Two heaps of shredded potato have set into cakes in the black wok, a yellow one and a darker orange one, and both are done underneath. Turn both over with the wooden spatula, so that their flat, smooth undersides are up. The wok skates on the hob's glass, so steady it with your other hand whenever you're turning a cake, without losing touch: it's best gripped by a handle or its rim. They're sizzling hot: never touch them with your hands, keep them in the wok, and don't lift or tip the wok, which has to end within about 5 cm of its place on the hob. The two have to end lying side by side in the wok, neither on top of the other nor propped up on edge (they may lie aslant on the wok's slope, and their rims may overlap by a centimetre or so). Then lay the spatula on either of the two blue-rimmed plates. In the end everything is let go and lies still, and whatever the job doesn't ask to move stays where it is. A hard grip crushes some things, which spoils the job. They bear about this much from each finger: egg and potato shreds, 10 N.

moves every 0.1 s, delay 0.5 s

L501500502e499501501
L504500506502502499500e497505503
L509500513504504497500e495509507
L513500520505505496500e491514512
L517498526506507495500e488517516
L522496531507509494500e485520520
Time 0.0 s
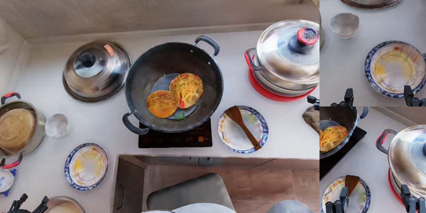C567 R582630307448556565578499563071e615640200 L378665243508556582600497492071e423653135

L526494536508511494500e484521524
L531492539509513494500e482522529
L536488541509515495500e480521533
L540484541509516496500e478519537
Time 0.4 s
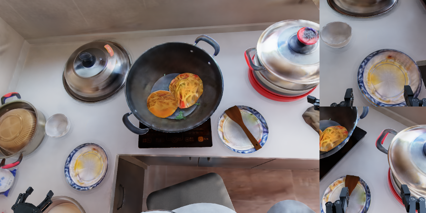C567 R582630307448556565578499563071e615640200 L384665250517550585599493484071e421657139

L543482540509517497500e477516540
L546480538508518498500e476512542
L548479535507519500500e474507545
L548478531506519502500e474502546
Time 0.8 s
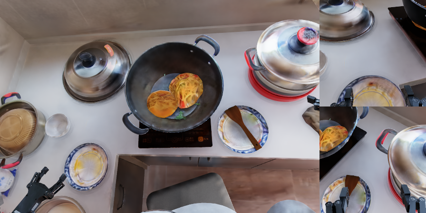C567 R582630307448556565578499563071e615640200 L394663264534539586594487469071e414664148

L547479526505519504500e474497546
L546481522504519506500e474491545
L543485518503518507500e475486542
L538488513502516509500e477482539
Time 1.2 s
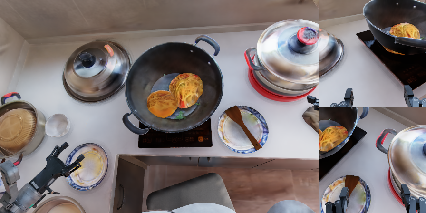C567 R582630307448556565578499563071e615640200 L415655281559527577581489442071e404670166

L533491510501514510500e479478536
L528494508501513511500e480475532
L522498506500511512500e482473528
L515500505499509512500e484472524
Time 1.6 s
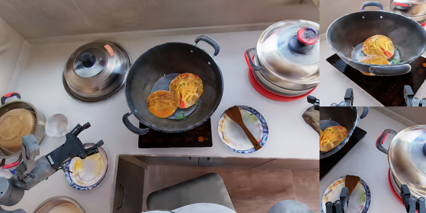C567 R582630307448556565578499563071e615640200 L434648291575528560562498422071e394667183

L509502504499507512500e486472520
L504503503499505512500e488472515
L500503503499504511500e490474512
L497504503498503510500e492476509
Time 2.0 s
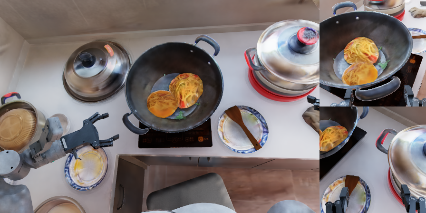C567 R582630307448556565578499563071e615640200 L446646294580539545546506412071e386658196

L495504503498502509500e493478507
L493503502499501507500e495482504
L493502502499500506500e496486501
L494501501499500504500e497489501
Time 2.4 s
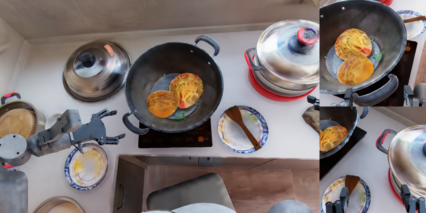C567 R582630307448556565578499563071e615640200 L449647295577551537538510408071e381649203

L496500501e498494500
L498500501e499498499
hold
hold
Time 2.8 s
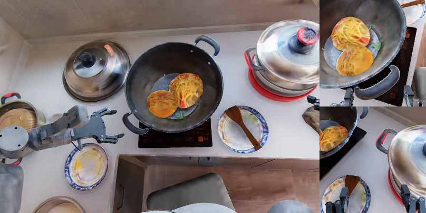C567 R582630307448556565578499563071e615640200 L448649296572561534533512407071e378641206

hold
hold
hold
L501500500501500501500e500499500
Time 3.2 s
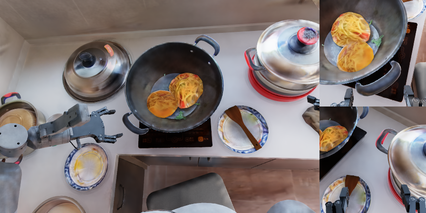C567 R582630307448556565578499563071e615640200 L447649296571563533533512406071e378638206

L506499501502503502500e500496504
L513499502504507504500e500493510
L518498503507510506500e501489515
L521497503508513507500e501485518
L524498503509515509500e502480521
L524500502510517512500e503475523
L522501501510518513500e504469523
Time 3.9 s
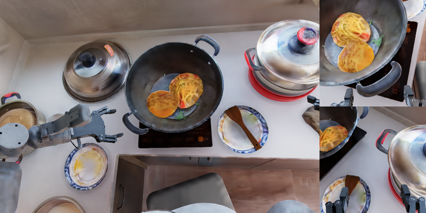C567 R582630307448556565578499563071e615640200 L448649296570563533530515406071e378637207

L518503500510518515500e505465521
L513506500510518517500e507462518
L507507500509518517500e508459515
L499508501508516518500e510457511
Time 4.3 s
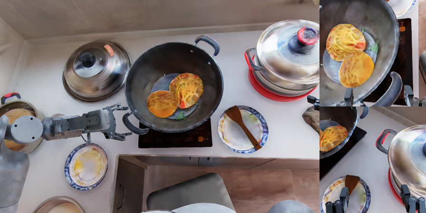C567 R582630307448556565578499563071e615640200 L458648297568569526505530405071e378629215

L492508502507514518500e511458507
L487506501506513518500e511460503
L482505502506510517500e511463499
L480503502505508515500e511467497
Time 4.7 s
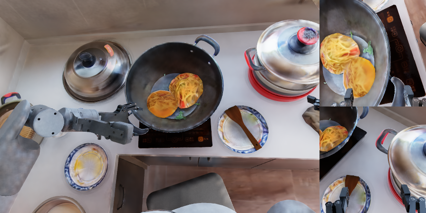C567 R582630307448556565578499563071e615640200 L464651297557580518472540413071e381614222

L481501501503506512500e510473496
L485500501502504509500e508480497
L491500501501502506500e505488499
L497500501501501503500e503495500
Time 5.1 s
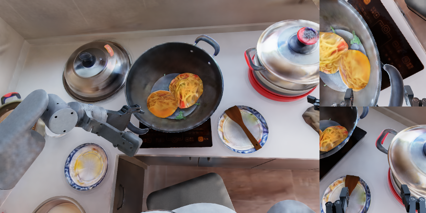C567 R582630307448556565578499563071e615640200 L459654297539590517447537424071e384599224

hold
hold
hold
hold
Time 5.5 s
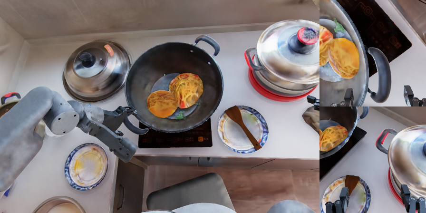C567 R582630307448556565578499563071e615640200 L453654297528594517438531428071e387590223

L502509499e500502502
L506526496e498507504
L507532493e498509505
L504519493e499505503
L501505498
hold
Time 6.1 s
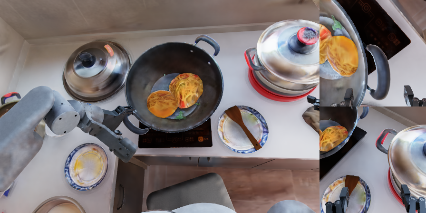C567 R582630307448556565578499563071e615640200 L453655298527594518437532429071e388590223

hold
hold
R497500502e501501502
R490499507501497502500e503502508
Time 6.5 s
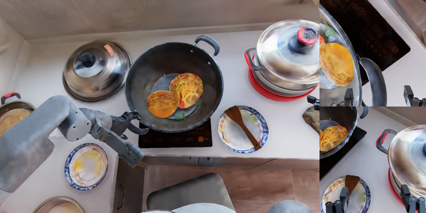C567 R582630307448556565578499563071e615641201 L455663296527595517437531429071e387592224

R479496513502494504500e506504517
R469494519503492506500e508505525
R459492523503490507500e509504533
R451491524503489507500e510502540
R443489524502488506500e509499545
R438488521501487505500e509493550
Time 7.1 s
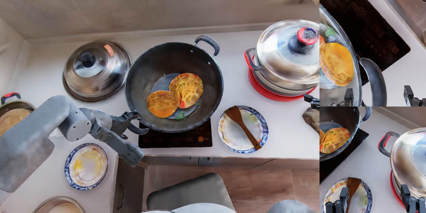C567 R578629310445554564576500565071e616641205 L455663296527595517437531429071e387592224

R435489517500487503500e507487552
R435491514499488500500e504480551
R438495510498490497500e502473549
R444500508497493494500e500466544
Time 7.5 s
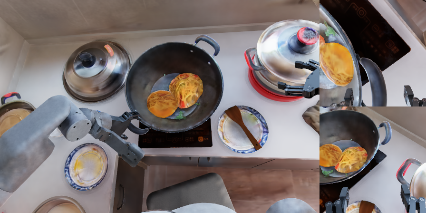C567 R559626319431545556565505576071e619641219 L455663296527595517437531429071e387592224

R453506506496496491500e497460538
R465511506496499488500e495455531
R478515508497503486500e494453523
R491519509496506484500e492453515
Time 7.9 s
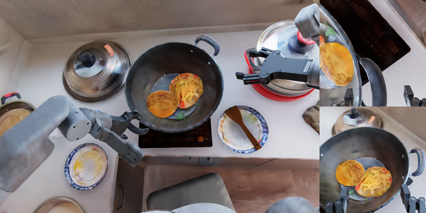C567 R532623325422545543552508585071e621633239 L455663296527595517437531429071e387592224

R504520510496509484500e492451507
R518515515499513483500e491450498
R527508515501513484500e491456493
R531507513500513486500e491463491
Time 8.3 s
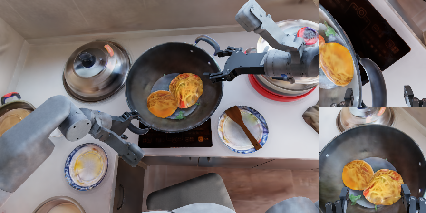C567 R517626328430559540552505585071e619617251 L455663296527595517437531429071e387592224

R533504512500513488500e492469489
R530502509500511490500e493476489
R524500506501508493500e495483491
R515499503501505496500e497490494
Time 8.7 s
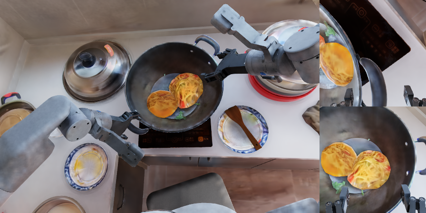C567 R522634332451575546565496576071e616599253 L455663296527595517437531429071e387592224

R506499501e499496498
hold
hold
hold
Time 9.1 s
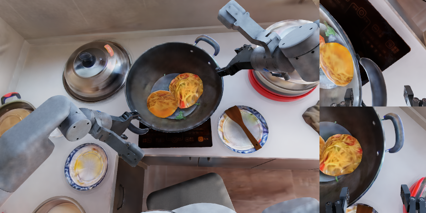C567 R534636336470580552575485565071e614589250 L455663296527595517437531429071e387592224

hold
R502508500498501500500e500500501
R510529497495504499500e501504502
R519558490490507498500e504510502
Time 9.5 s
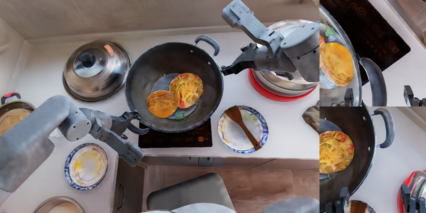C567 R536636337472580553576484564071e613588248 L455663296527595517437531429071e387592224

R524581479485508497500e506516503
R526593466482510497500e507519504
R524597452480510497500e507521504
R520590442480508496500e507521503
R515574440482507496500e505519503
R510556447485505497500e504515502
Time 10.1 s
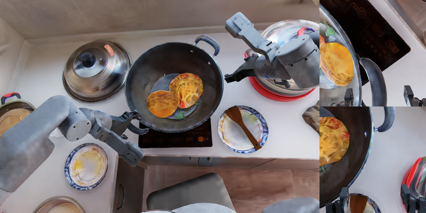C567 R541652335478585547580488559071e614590249 L455663296527595517437531429071e387592224

R505534464491503499500e502509501
R501514485496501500500e501504500
R500502498
hold
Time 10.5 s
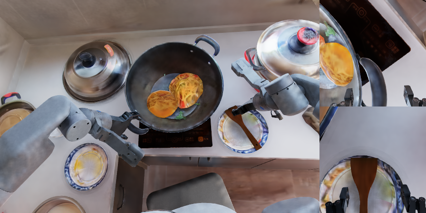C567 R552692313490597523587498549071e617598250 L455663296527595517437531429071e387592224

hold
hold
R500509499e501508502
R500524498500502500500e503522505
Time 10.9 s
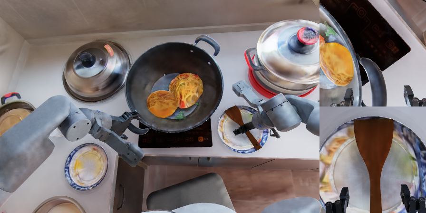C567 R553700304491598516589500547071e618601251 L455663296527595517437531429071e387592224

R500529497e503525505
R499517496e502514503
R500505498
hold
hold
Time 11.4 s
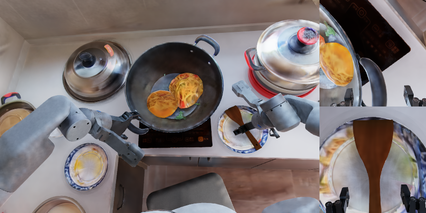C567 R554704304492598516589500546071e618604251 L455663296527595517437531429071e387592224

hold
R500500500500501500460 L500500500500500500460
R500500500500501500460 L500500500500500500460
R500500500500500500460 L500500500500500500460
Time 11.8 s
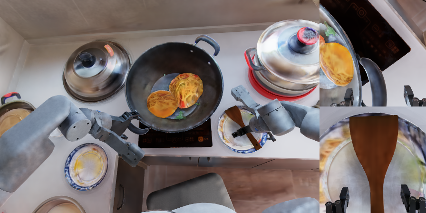C567 R553708303492598515589501545071e619608252 L455663296527595517437531429071e387592224

R500500500500500500461 L500500500500500500460
R500500500500500500472 L499500499499500500472
R500500500500500500480 L498501498499500501477
R500500500500500500480 L498501498499500501477
R500500500500500500480 L499501498499500501477
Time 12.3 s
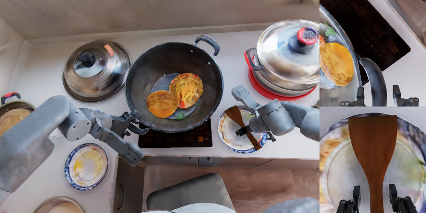C567 R554708303492598516590500545028e619608252 L455663296528594518437532429029e387592224

L499501498
L498501498
L498501498
L498501498
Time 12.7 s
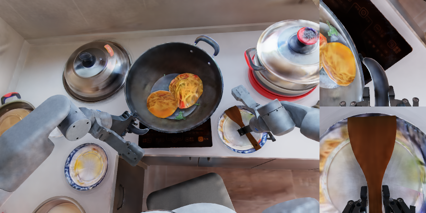C567 R554708303492598516590500545020e619607252 L455663297528594518437532429024e387592224

L498501498
L498501498
L498501498
L498501498
R500495500 L498501498
R500490500 L498501498
R499488501 L498501498
R499489501 L498501498
R499490500 L498501498e504489497
R500491501 L498501498e505487497
R500493501 L498501499
R499493501 L498501498
R499493500 L498501498
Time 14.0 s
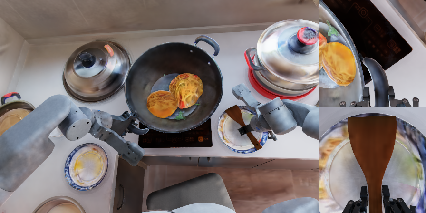C567 R554705303492598515590500544020e618604252 L455663297528594518437532429024e388591224

R500494500 L498501499
R500495500 L498501498e504492497
R499495500 L498501498e504490497
R499495500 L498501499
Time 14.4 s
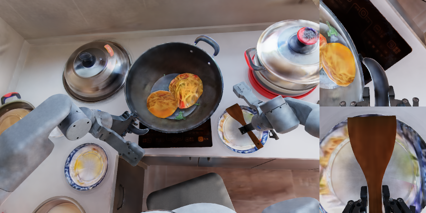C567 R554702303492598515590501544020e618601251 L455663297528594517437532429024e389588224

R499495500 L498501499
R500496500 L498501498
R500496500 L498501498
R500496500e501503498 L498501499
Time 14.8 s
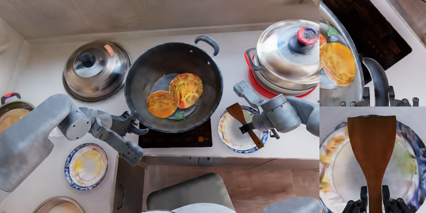C567 R554700303492598515590501544020e617600251 L455663297528594517437532429024e389587224

R499496500e502504498 L498501499e504492498
R498496500 L498501498e504492497
R499496500 L498501498
R500496500 L498501498
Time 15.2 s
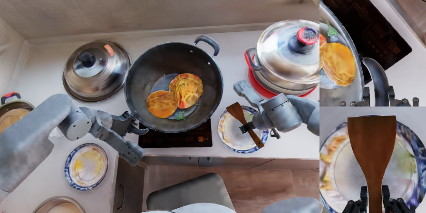C567 R554699303492598516590500544020e617599250 L455663297528594517437532429024e390586224

R499497500 L499501498
R499496500 L499501499
R499496500 L498501499
R500498500 L498501498
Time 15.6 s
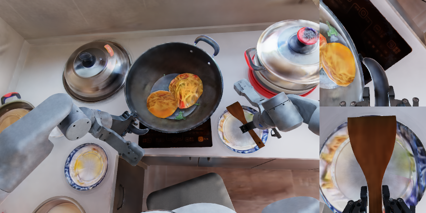C567 R554697303492598516590500544020e617599249 L455663297528594517437532429024e391584223

L499501498e502495498
L498501499e502495498
L498501499
L498501498
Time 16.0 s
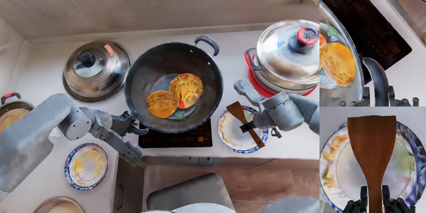C567 R553696303492598515590501544020e617598249 L455663297528594517437532429024e391584223

L498501498
L498501499
L499501499
R500499501e500501500 L499501498
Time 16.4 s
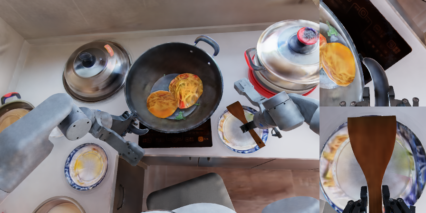C567 R554696303492598516590500544020e617598249 L455663297528594517437532429024e391583223

R500497503500501501490e501501498 L498501498
R499495505501502502490e501501496 L498501499
R499492507501502504490e502501494 L499501498
R498490509501502506490e503501492 L499501498
R500487513502503506490e503502490 L498501499
R499484514502504507490e504503489 L498501499
R498481516503504508490e504505488 L498501498
R497478516503504510490e504506486 L499501498
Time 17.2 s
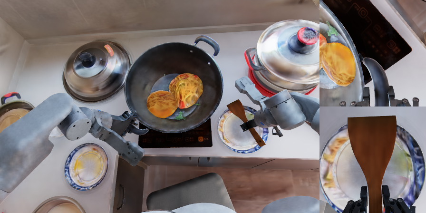C567 R553694304489598516590503543020e618598247 L455663297528594517437532429024e392583223

R496476516503505511490e505507485 L499501499
R497474518504505512490e505509485 L498501499
R495471517504504514490e505511485 L498501498
R495469517504503514490e505513486 L499501498
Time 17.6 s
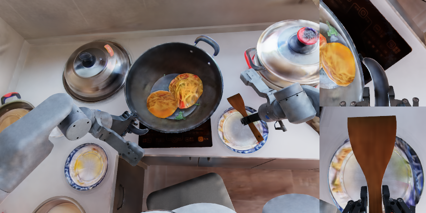C567 R552688309480596519591512539020e619599243 L455663297528594517437532429024e392583223

R494467516504503515490e504515488 L498501499
R493466515504503516490e504517489 L498501499
R493464514504502516490e503518490 L499501498
R492462512504501517490e503519492 L499501498
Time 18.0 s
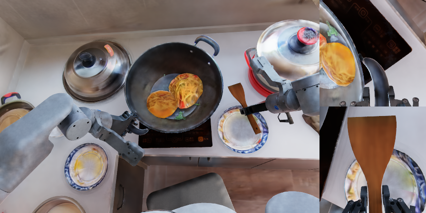C567 R550678315464590524590527535020e621603237 L455663297528594517437532429024e392583223

R492461511505500517490e502520493 L498501499
R492461509505500517490e502521495 L498501499
R493462508505499517490e501520497 L499501498
R492462506504498516490e500519499 L499501498
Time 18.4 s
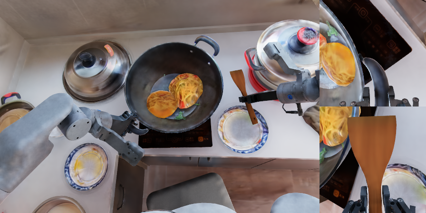C567 R547667320448580528584542534020e623608233 L455663297528594517437532429024e392583223

R494463505504498515490e500519501 L498501499
R493464503504497515490e499518502 L498501499
R495467502504497513490e499516503 L499501498
R496470501504497512490e499514503 L499501498
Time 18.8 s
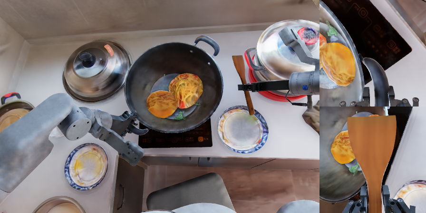C567 R543652323430564532571560537020e623616230 L455663297528594517437532429024e392583223

R497473500503497510490e499512503 L498501499
R498478500503498508490e499510503 L498501499
R498481499502498507490e499509502 L499501498
R499487500501499505490e499506502 L499501498
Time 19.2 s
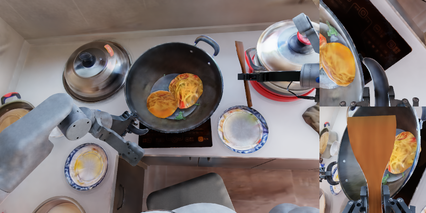C567 R539636324415543531553573543020e623624231 L455663297528594517437532429024e392583223

R500491500501499504490e499504501 L498501499
R500496500e500502500 L498501499
L499501498
L499501498
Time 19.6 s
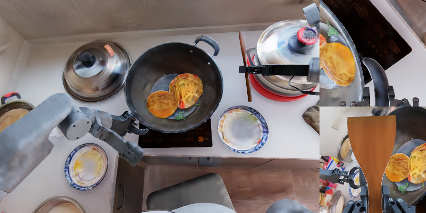C567 R538627324410531529542577548020e623628232 L455663297528594517437532429024e392583223

L498501499
L498501499
L499501498
L499501498
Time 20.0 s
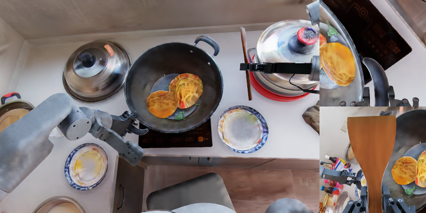C567 R538625324408528528539578549020e623629233 L455663297528594517437532429024e392583223

L498501499
L498501499
R499500502e500499502 L499501498
R496501507501500498490e500496507 L499501498
R492503514503499496490e500492514 L498501499
R487506520504498495490e499488522 L498501499
R481508525505498494490e498485528 L499501498
R476509529507497492490e495481534 L499501498
R471511531509495491490e492477539 L498501499
R467514531511493489490e487474543 L498501499
R462519530512491486490e482472546 L499501498
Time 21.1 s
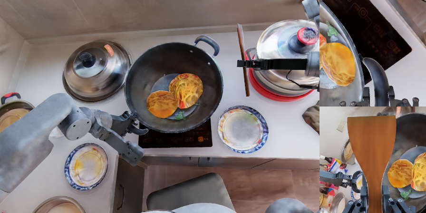C567 R536626328409530529542575551020e622627237 L455663297528594517437532429024e392583223

R457521528514488485490e476469547 L499501498
R455521524516485483490e469466547 L498501499
R454524519518482481490e463466545 L498501499
R453527513519479479490e457467542 L499501498
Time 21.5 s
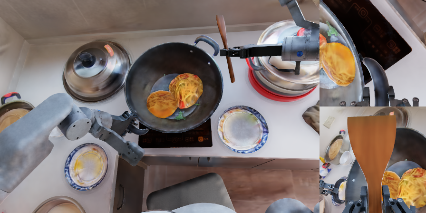C567 R524631342412539529548560564020e618617253 L455663297528594517437532429024e392583223

R455531507519476477490e451468539 L499501498
R458533502518473476490e446469534 L498501499
R465534499517471474490e442471529 L498501499
R473535497517470472490e440473523 L499501498
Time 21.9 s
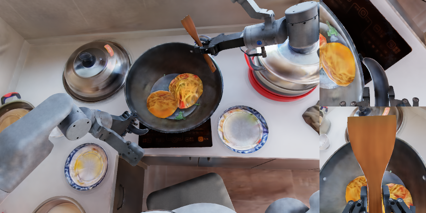C567 R509639352417551523544535582020e609606270 L455663297528594517437532429024e392583223

R481533497516470471490e439476516 L499501498
R489529498515470470490e439480510 L498501499
R496523500514471469490e440483505 L498501499
R501516503512473469490e443486501 L499501498
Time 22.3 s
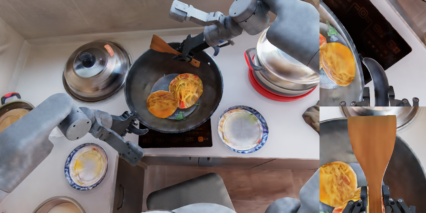C567 R490654354435575511510494599020e585592285 L455663297528594517437532429024e392583223

R505508506511476470490e447490497 L499501498
R507502508511479472490e453492494 L498501499
R506496509510482475490e459494492 L498501499
R505492509508485478490e465497492 L499501498
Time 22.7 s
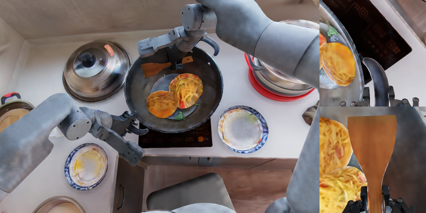C567 R486666353469595508460479589020e561584290 L455663297528594517437532429024e392583223

R503491508507489482490e471498493 L499501498
R502492506505492487490e480499494 L498501499
R501495504503495493490e488499496 L498501499
R500498502501498498490e495500498 L499501498
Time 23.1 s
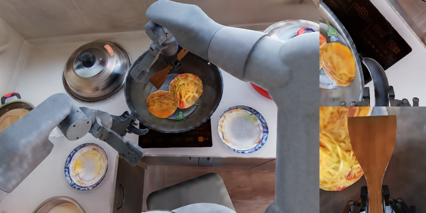C567 R489668356502598518430488570020e543580289 L455663297528594517437532429024e392583223

L499501498
L498501499
L498501499
L499501498
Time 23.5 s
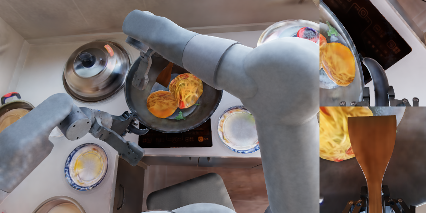C567 R491664359522593529419501558020e533579286 L455663297528594517437532429024e392583223

L499501498
L498501499
L498501498
L499501498
R501503505504501497490 L499501499
R504506510507502494490 L498501499
R505509510508501493490 L498501498
R505511510508501494490e499512508 L499501498
R505512508508501493490e500515509 L499501499
R504513506506502495490 L498501499
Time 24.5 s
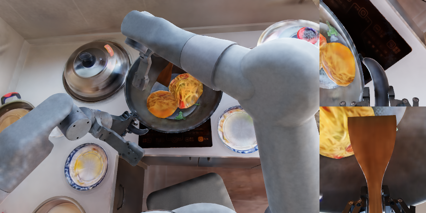C567 R491664360523592531419501558020e531580286 L455663297528594517437532429024e392583223

R501515502502501497490 L498501498
R500516500 L499501498
R500511500e508513510 L499501499
R500510498e511514511 L498501499
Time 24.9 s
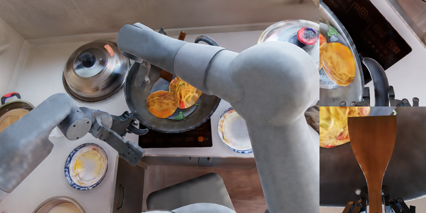C567 R493666365531586541420500559020e529582287 L455663297528594517437532429024e392583223

R497516495498501502490 L498501498
R499512496 L499501498
R499510497499501501490 L499501499
R498512496499500501490e507512507 L498501499
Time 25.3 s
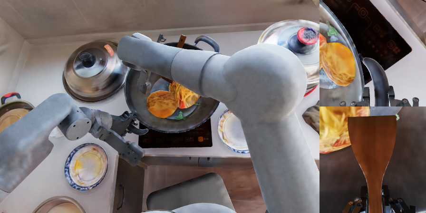C567 R493671366535582545420502560020e528587289 L455663297528595517437532429024e392583223

R498515495e508514508 L498501498
R498517493497501501490 L499501498
R497514493 L499501499
R497513494 L498501499
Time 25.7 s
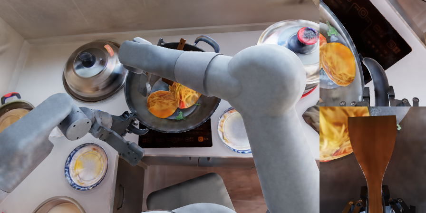C567 R492675365534583543421501561020e530591292 L455663297528595517437531429024e392583223

R497512491499500502490 L498501498
R499511489498500502490 L499501498
R502506488497500502490 L499501499
R502505487497500502490 L498501499
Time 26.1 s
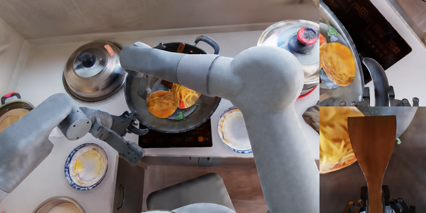C567 R491680363534584542421501561020e531594293 L455663297528595517437531429024e392583223

R502504486497500502490 L498501498
R502503486497500502490 L499501498
R503499487 L499501499
R504494489498500501490 L498501499
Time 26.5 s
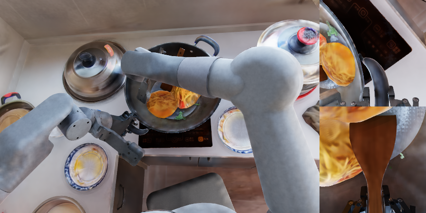C567 R490684359532586540420501561020e533595294 L455663297528595517437531429024e392583223

R505489493 L498501498
R505486495 L499501498
R504483495498500502490 L499501499
R504482495497500503490 L498501499
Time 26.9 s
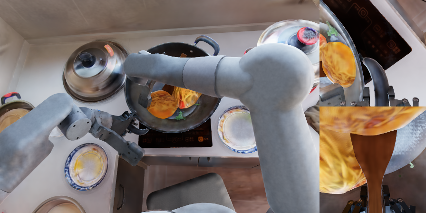C567 R492685354530588537420501561021e536593294 L455663297528595517437531429024e392583223

R503481495495501504490 L498501498
R501481494493500505490e510487494 L499501498
R498481493491500508490e511488495 L499501498
R498480494490501509490 L498501499
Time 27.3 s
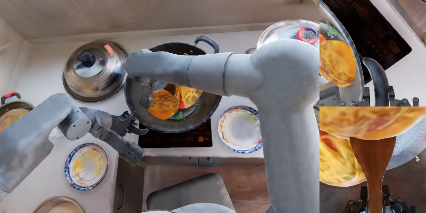C567 R493680352528589536420501560021e540589293 L455663297528595517437531429024e392583223

R496489492490501508490 L498501499
R493497490492501507490 L499501498
R494502489494500505490e502496498 L499501498
R495503489495500504490e500495497 L498501499
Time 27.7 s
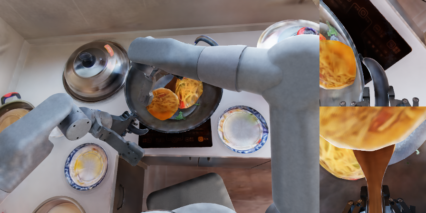C567 R493673349521594526420502560020e544585292 L455663297528595517437531429024e392583223

R495501490496500503490 L498501499
R494502489495500504490 L499501498
R494502490496500503490 L499501498
R495503490496500502490 L498501499
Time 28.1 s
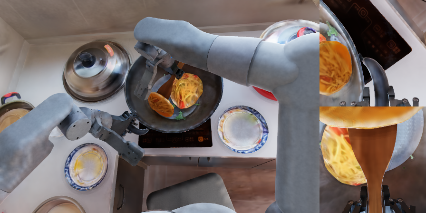C567 R491670345512598515420501560021e548584292 L455663297528595517437531429024e392583223

R495502490497500502490 L498501499
R496502491497500502490e497495497 L499501498
R498501494e496494497 L499501498
R498495496499500500490 L498501499
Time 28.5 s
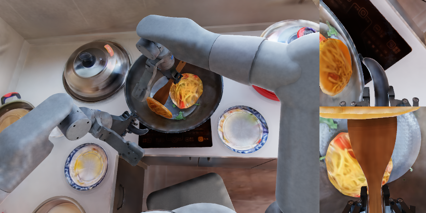C567 R489671341507599508420500560021e548583291 L455663297528595517437531429024e392583223

R495492492497500502490 L498501499
R498486496 L499501498
R502482502 L499501498
R502487503 L498501499
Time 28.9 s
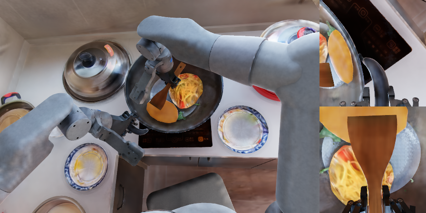C567 R487671338504600504420501560020e548583291 L455663297528595517437531429024e392583223

R500495501 L498501499
L499501498
L499501498
L498501499
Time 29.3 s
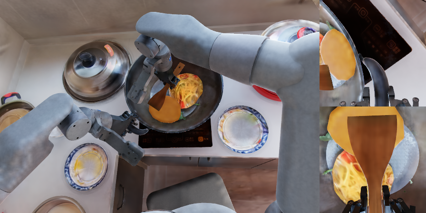C567 R486666336503600501420501560020e548582290 L455663297528595517437531429024e392583223

L498501499
L499501498
L499501498
R499501500502492499490 L498501499
R497501500504484498490 L498501499
R495501500505481498490 L499501498
R494501500505481498490 L499501498
R494501499505481498490e495491494 L498501499
R494500499505481498490e495490493 L498501499
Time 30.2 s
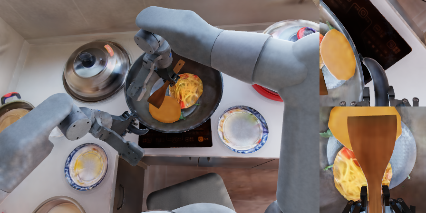C567 R486665337503600502418501557020e548581290 L455663297528595517437531429024e392583223

R497500501506481498490 L499501498
R496501501505482499490 L499501498
R496501499504482499490 L498501499
R495500500504481500490 L498501499
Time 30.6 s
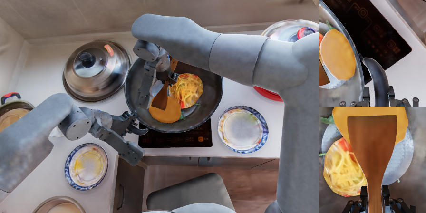C567 R484666337503599510405500532020e548579289 L455663297528595517437531429024e392583223

R495500500504481500490 L499501498
R496501500505482500490 L499501498
R495501499505482501490 L498501499
R495500498504481502490e517507504 L498501499
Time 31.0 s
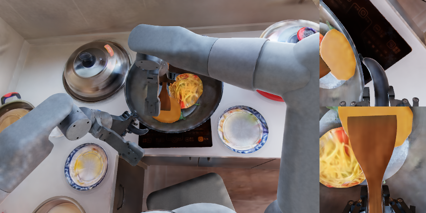C567 R482666337501598518400500505020e548577287 L455663297528595517437531429024e392583223

R495500499504481502490e519510506 L499501498
R494503498504482502490 L499501498
R494503497504482502490 L498501499
R495502497504481502490 L498501499
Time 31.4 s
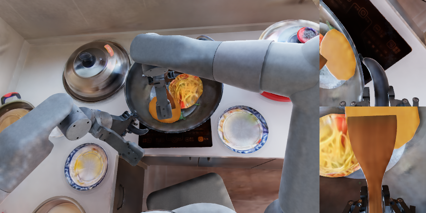C567 R480666337495597524403501477020e551577287 L455663297528595517437531429024e392583223

R495502498502481501490 L499501498
R495503497500481500490 L499501498
R495503499499482500490 L498501499
R495502499499482500490 L498501499
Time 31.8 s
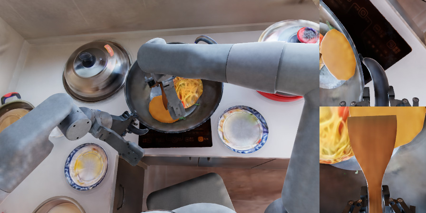C567 R477666337485595529413501451020e557579289 L455663297528595517437531429024e392583223

R494502499499481500490 L499501498
R494502499499481500490 L499501498
R495503499498482499490 L498501499
R495503498497482497490e487500502 L498501499
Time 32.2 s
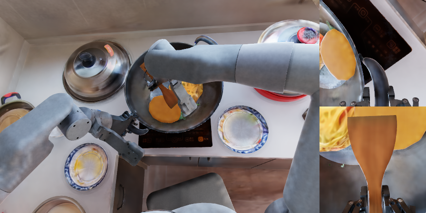C567 R476666337477594526428502430020e561582290 L455663297528595517437531429024e392583223

R494503498497482495490e479491499 L499501498
R496500501499483494490 L499501498
R497500500499490497490 L498501499
R497500500499491498490e482485493 L498501499
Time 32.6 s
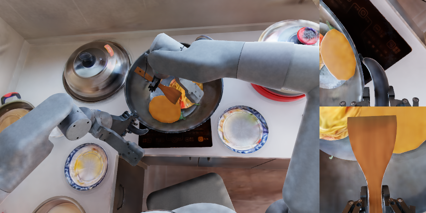C567 R474667337472595517454502411020e561588293 L455663297528595517437531429024e392583223

R497501500499487497490e477481491 L499501498
R500500503501488495490 L499501498
R499500502501490498490 L498501499
R497500501501489501490 L498501499
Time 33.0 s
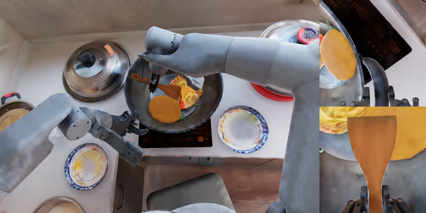C567 R472668336475597507475501403020e555587293 L455663297528595517437531429024e392583223

R497501501500488501490 L499501498
R498501500500492501490 L499501498
R498501500500492501490 L498501499
R498502499500489501490 L498501499
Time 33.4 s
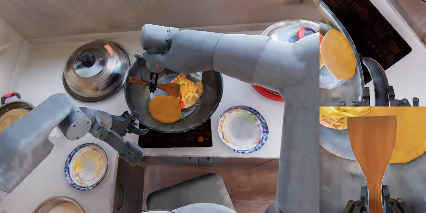C567 R471668336477597502492500400020e549583291 L455663297528595517437531429024e392583223

R498502500500488501490e501508505 L499501498
R499502499500492501490e502509505 L499501498
R497502499499493502490 L498501499
R497502499499489501490 L498501499
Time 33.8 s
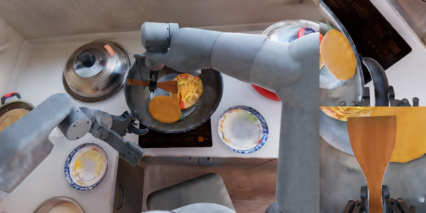C567 R469667336475597499504500400020e548583291 L455663297528595517437531429024e392583223

R497502499500488501490 L499501498
R499502500500492501490 L499501498
R500502500500497500490 L498501499
R501502500 L498501499
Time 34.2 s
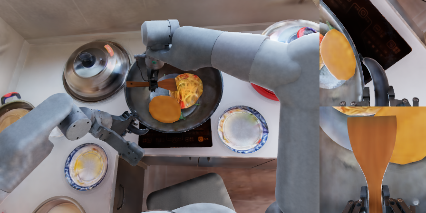C567 R469668336473596496518501402020e548585292 L455663297528595517437531429024e392583223

R500502499 L499501498
R501502499 L499501498
R501502499 L498501499
L498501499
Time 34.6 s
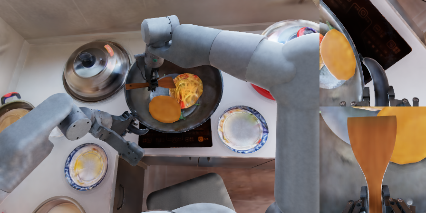C567 R468668336472596492530501405020e547586293 L455663297528595517437531429024e392583223

L499501498
L499501498
R493501501497500508490 L498501499
R487502502495500515490 L498501499
R487502504494500518490 L499501498
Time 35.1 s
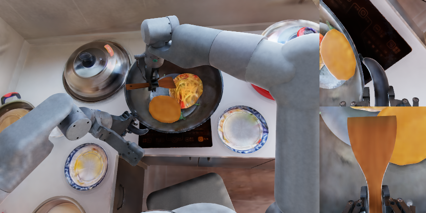C567 R468668335473596492531501405020e548587293 L455663297528595517437531429024e392583223

R486502503494500518490 L499501498
R490505504495501514490 L498501499
R494508503496501510490 L498501499
R499511503498501505490 L499501498
R503513502 L499501498
R503508502 L498501499
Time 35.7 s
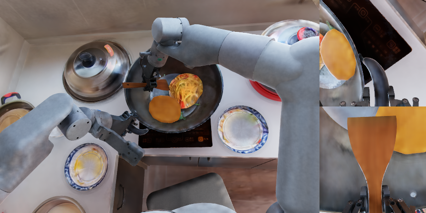C567 R462669336451586485532501405020e553593296 L455663297528595517437531429024e392583223

R504509501500500499490 L498501499
R504511502501500498490 L499501498
R503509502 L499501498
R503508501 L498501499
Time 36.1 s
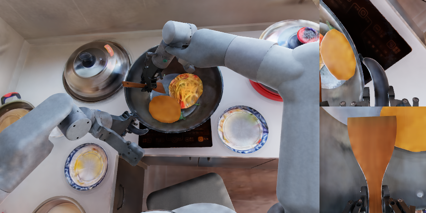C567 R461673337444581482531501405020e556598298 L455663297528595517437531429024e392583223

R504510502 L498501499
R506512502500500499490 L499501498
R507512503 L499501498
R508510502500501499490 L498501499
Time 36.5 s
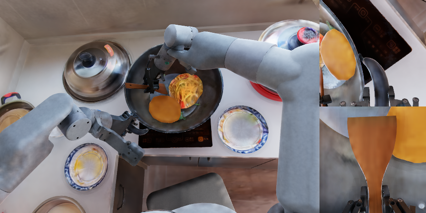C567 R462677337446582483531501405020e556599298 L455663297528595517437531429024e392583223

R510510501500501498490 L498501499
R511507498501500497490 L499501498
R512504497501500497490 L499501498
R515503496501500497490 L498501499
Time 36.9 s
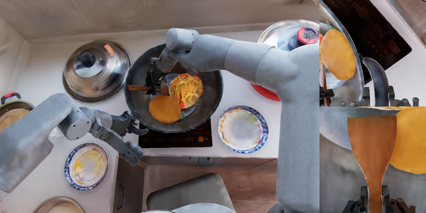C567 R463681338447583483531500405020e556601298 L455663297528595517437531429024e392583223

R514502497501501497490 L498501499
R512496496501501497490 L499501498
R509491496 L499501498
R505485498 L498501499
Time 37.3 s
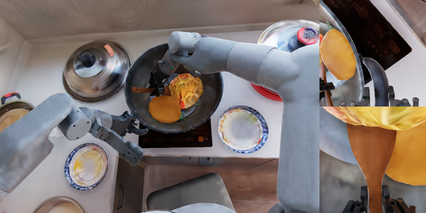C567 R468684337449585483532500405020e558600298 L455663297528595517437531429024e392583223

R503482498 L498501498
R503479498 L499501498
R503477499 L499501499
R504477500500500499490 L498501499
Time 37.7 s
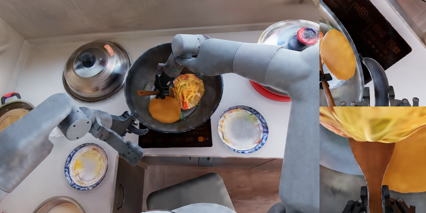C567 R472684334452587484531500405021e561598297 L455663297528595517437531429024e392583223

R505477501 L498501498
R506478503 L499501498
R508478504 L499501498
R511479504501501500490 L498501499
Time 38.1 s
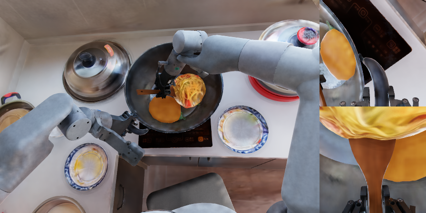C567 R473677333453587485531500405020e563594295 L455663297528595517437531429024e392583223

R513481504 L498501499
R514488505501501499490 L499501498
R515494505 L499501498
R516497505 L498501499
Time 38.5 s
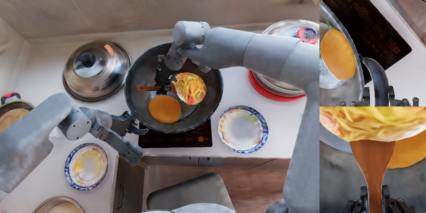C567 R475669333454587484532499405020e565591294 L455663297528595517437531429024e392583223

R517498505 L498501499
R518499506 L499501498
R513496504500500499490 L499501498
R512496504 L498501499
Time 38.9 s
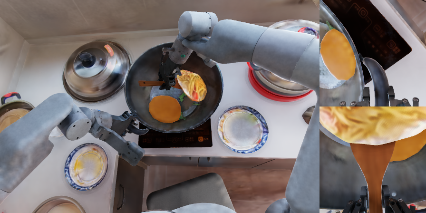C567 R479664334454587485532500405020e568588292 L455663297528595517437531429024e392583223

R511496504e509503498 L498501499
R511496504e510504498 L499501498
R508497502 L499501498
R505498502 L498501499
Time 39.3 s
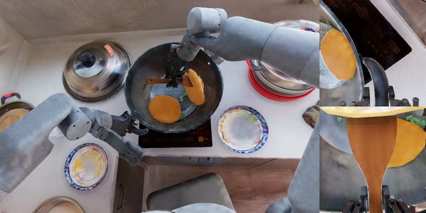C567 R485663336455588485531500405020e571588291 L455663297528595517437531429024e392583223

R506493502 L498501499
R509488503 L499501498
R505481503 L499501498
R499479501 L498501499
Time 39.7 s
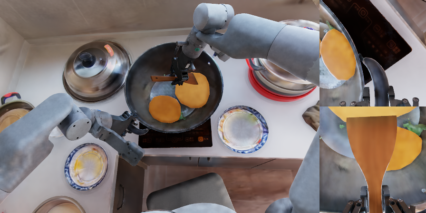C567 R490662337456588485531500405020e574589290 L455663297528595517437531429024e392583223

R497486500 L498501499
R498493500 L499501498
R500497500 L499501498
R499497500 L498501499
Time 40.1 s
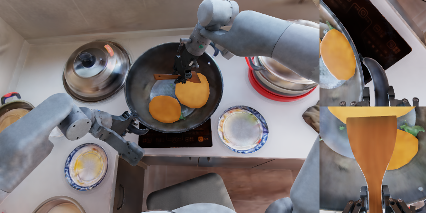C567 R492660337456588485531499405020e575588289 L455663297528595517437531429024e392583223

R499498500 L498501499
R499498500 L499501498
R500498500 L499501498
L498501499
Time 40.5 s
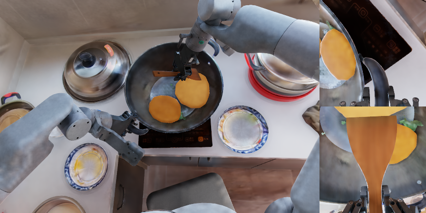C567 R492656337456588485531500405020e575587289 L455663297528595517437531429024e392583223

L498501499
L499501498
L499501498
R501499496500500499490e501497498 L498501499
R504496483498501496490e504491493 L498501499
R510494465495502492490e507483487 L499501498
R517493448493502489490e510477480 L499501498
R524494437493503486490e513474474 L498501499
R531495429492504484490e515473470 L498501499
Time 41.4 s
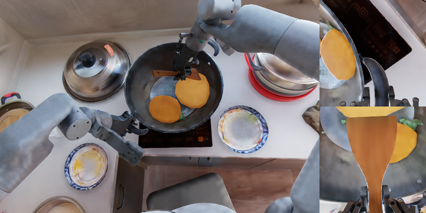C567 R492655337456589485531500405020e575585287 L455663297528595517437531429024e392583223

R537496425491505482490e516475467 L499501498
R541499426492506482490e516478466 L499501498
R540501430493507483490e516482467 L498501499
R537501439493506485490e515487470 L498501499
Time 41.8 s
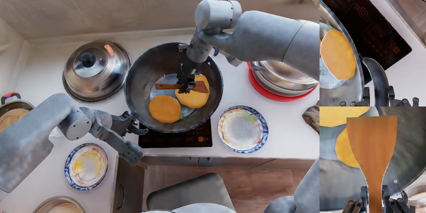C567 R498653317469593478525486404020e579578281 L455663297528595517437531429024e392583223

R529501453495505489490e511492477 L499501498
R518502473498503494490e508495485 L499501498
R508501490e503498494 L498501499
R502501498 L498501499
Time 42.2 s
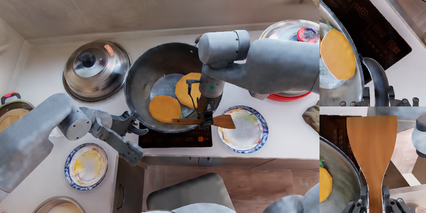C567 R515653287491594468510469405020e585569269 L455663297528595517437531429024e392583223

L499501498
L499501498
L498501499
L499501499
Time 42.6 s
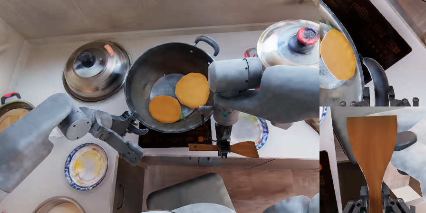C567 R523653274499593464502464407020e588567262 L455663297528595517437531429024e392583223

L499501498
L498501498
L498501499
R503507506501500499490e501504504 L499501499
R511525521505500499490e508516514 L499501498
R522548538509500498490e517532523 L499501498
R531567546511501498490e524546527 L498501499
R537579546513503497490e528555522 L498501499
R541580538513504496490e529557514 L499501498
R542573527512503496490e526552504 L499501498
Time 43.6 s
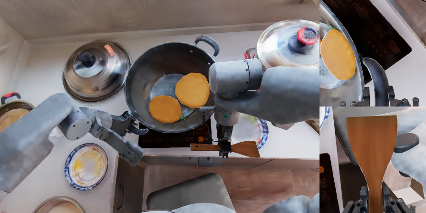C567 R525657278500595468502468405020e591571264 L455663297528595517437531429024e392583223

R536557515509502496490e521541497 L498501499
R524536505505502497490e513526496 L498501499
R509515499e505510498 L499501498
R502503499 L499501498
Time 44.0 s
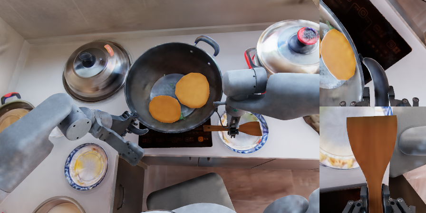C567 R540687300505599491498491400020e600588271 L455663297528595517437531429024e392583223

L498501499
L498501499
L499501498
L499501498
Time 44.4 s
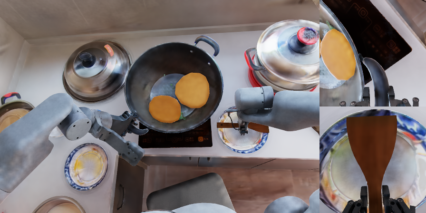C567 R550703305508600500496501400020e606601272 L455663297528595517437531429024e392583223

L498501499
L498501499
L499501498
R501504500e500501501 L499501498
R502512499e500504502 L498501499
R503515498e500505503 L499501499
R502509498e500503502 L499501498
R501503499 L498501498
L498501499
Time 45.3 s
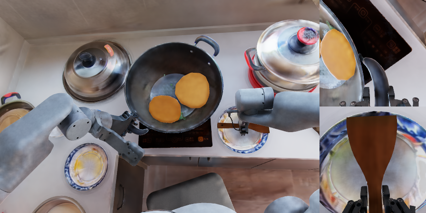C567 R550703305508600501496501400020e606601272 L455663297528595517437531429024e392583223

L499501499
L499501498
L499501498
L498501499
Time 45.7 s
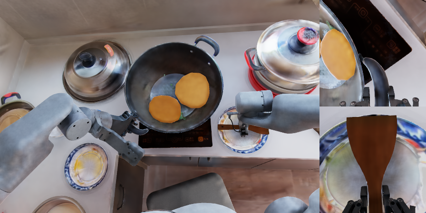C567 R551707304508600500496501400020e606602272 L455663297528595517437531429024e392583223

L498501499
L499501498
R500500500500500500540 L499501498500501500540
R500500500500500500540 L498501499500501500540
R500500500500500500540 L499501499500500500540
R500500500500500500524 L501500500500500500522
R500500500500500500510 L501500500500500500508
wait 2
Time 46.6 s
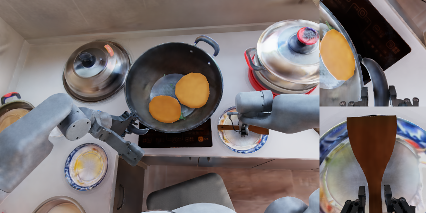C567 R551707304508600500496501400046e606602272 L455663296528595517437531429049e391583223

hold
hold
hold
hold
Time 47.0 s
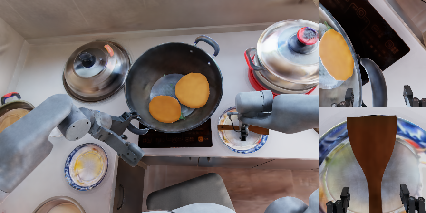C567 R551707304508600500496501400069e607602272 L455663296527595517437531429070e391583223

R500490500 L498491499
R499481500 L496482497
R498477502 L494477498
R499477502 L494477499
R499476502 L494477499
R499476502 L494477499e505487488
R499486502 L496486500e505488491
R499495501 L497495502
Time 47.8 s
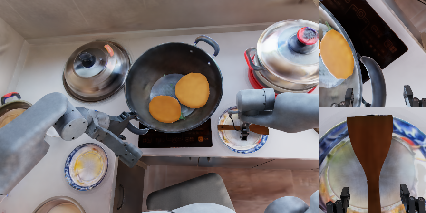C567 R551701304508600500496500400069e608601270 L454658295527595516437530429070e391582221

hold
hold
hold
hold
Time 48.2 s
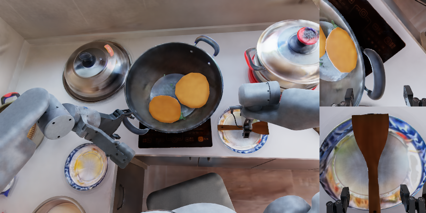C567 R550694304508600500496500400069e609600268 L452650294528595517437531429070e392579217

hold
hold
hold
hold
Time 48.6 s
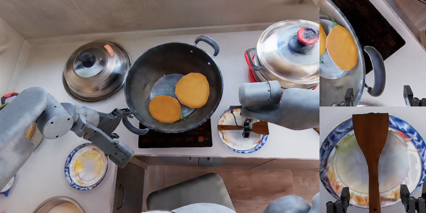C567 R550693304508600500496500400069e609600268 L452650294527595517437531429070e392578217

hold
hold
hold
hold
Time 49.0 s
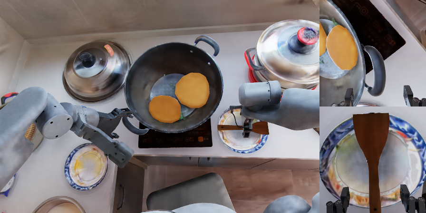C567 R550693304508600500496501400069e609600267 L452650294527595517437531429070e392578217

hold
hold
hold
hold
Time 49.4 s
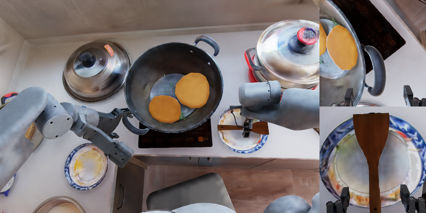C567 R550693304508600500496501400069e609600267 L452650294527595517437531429070e392578217

done
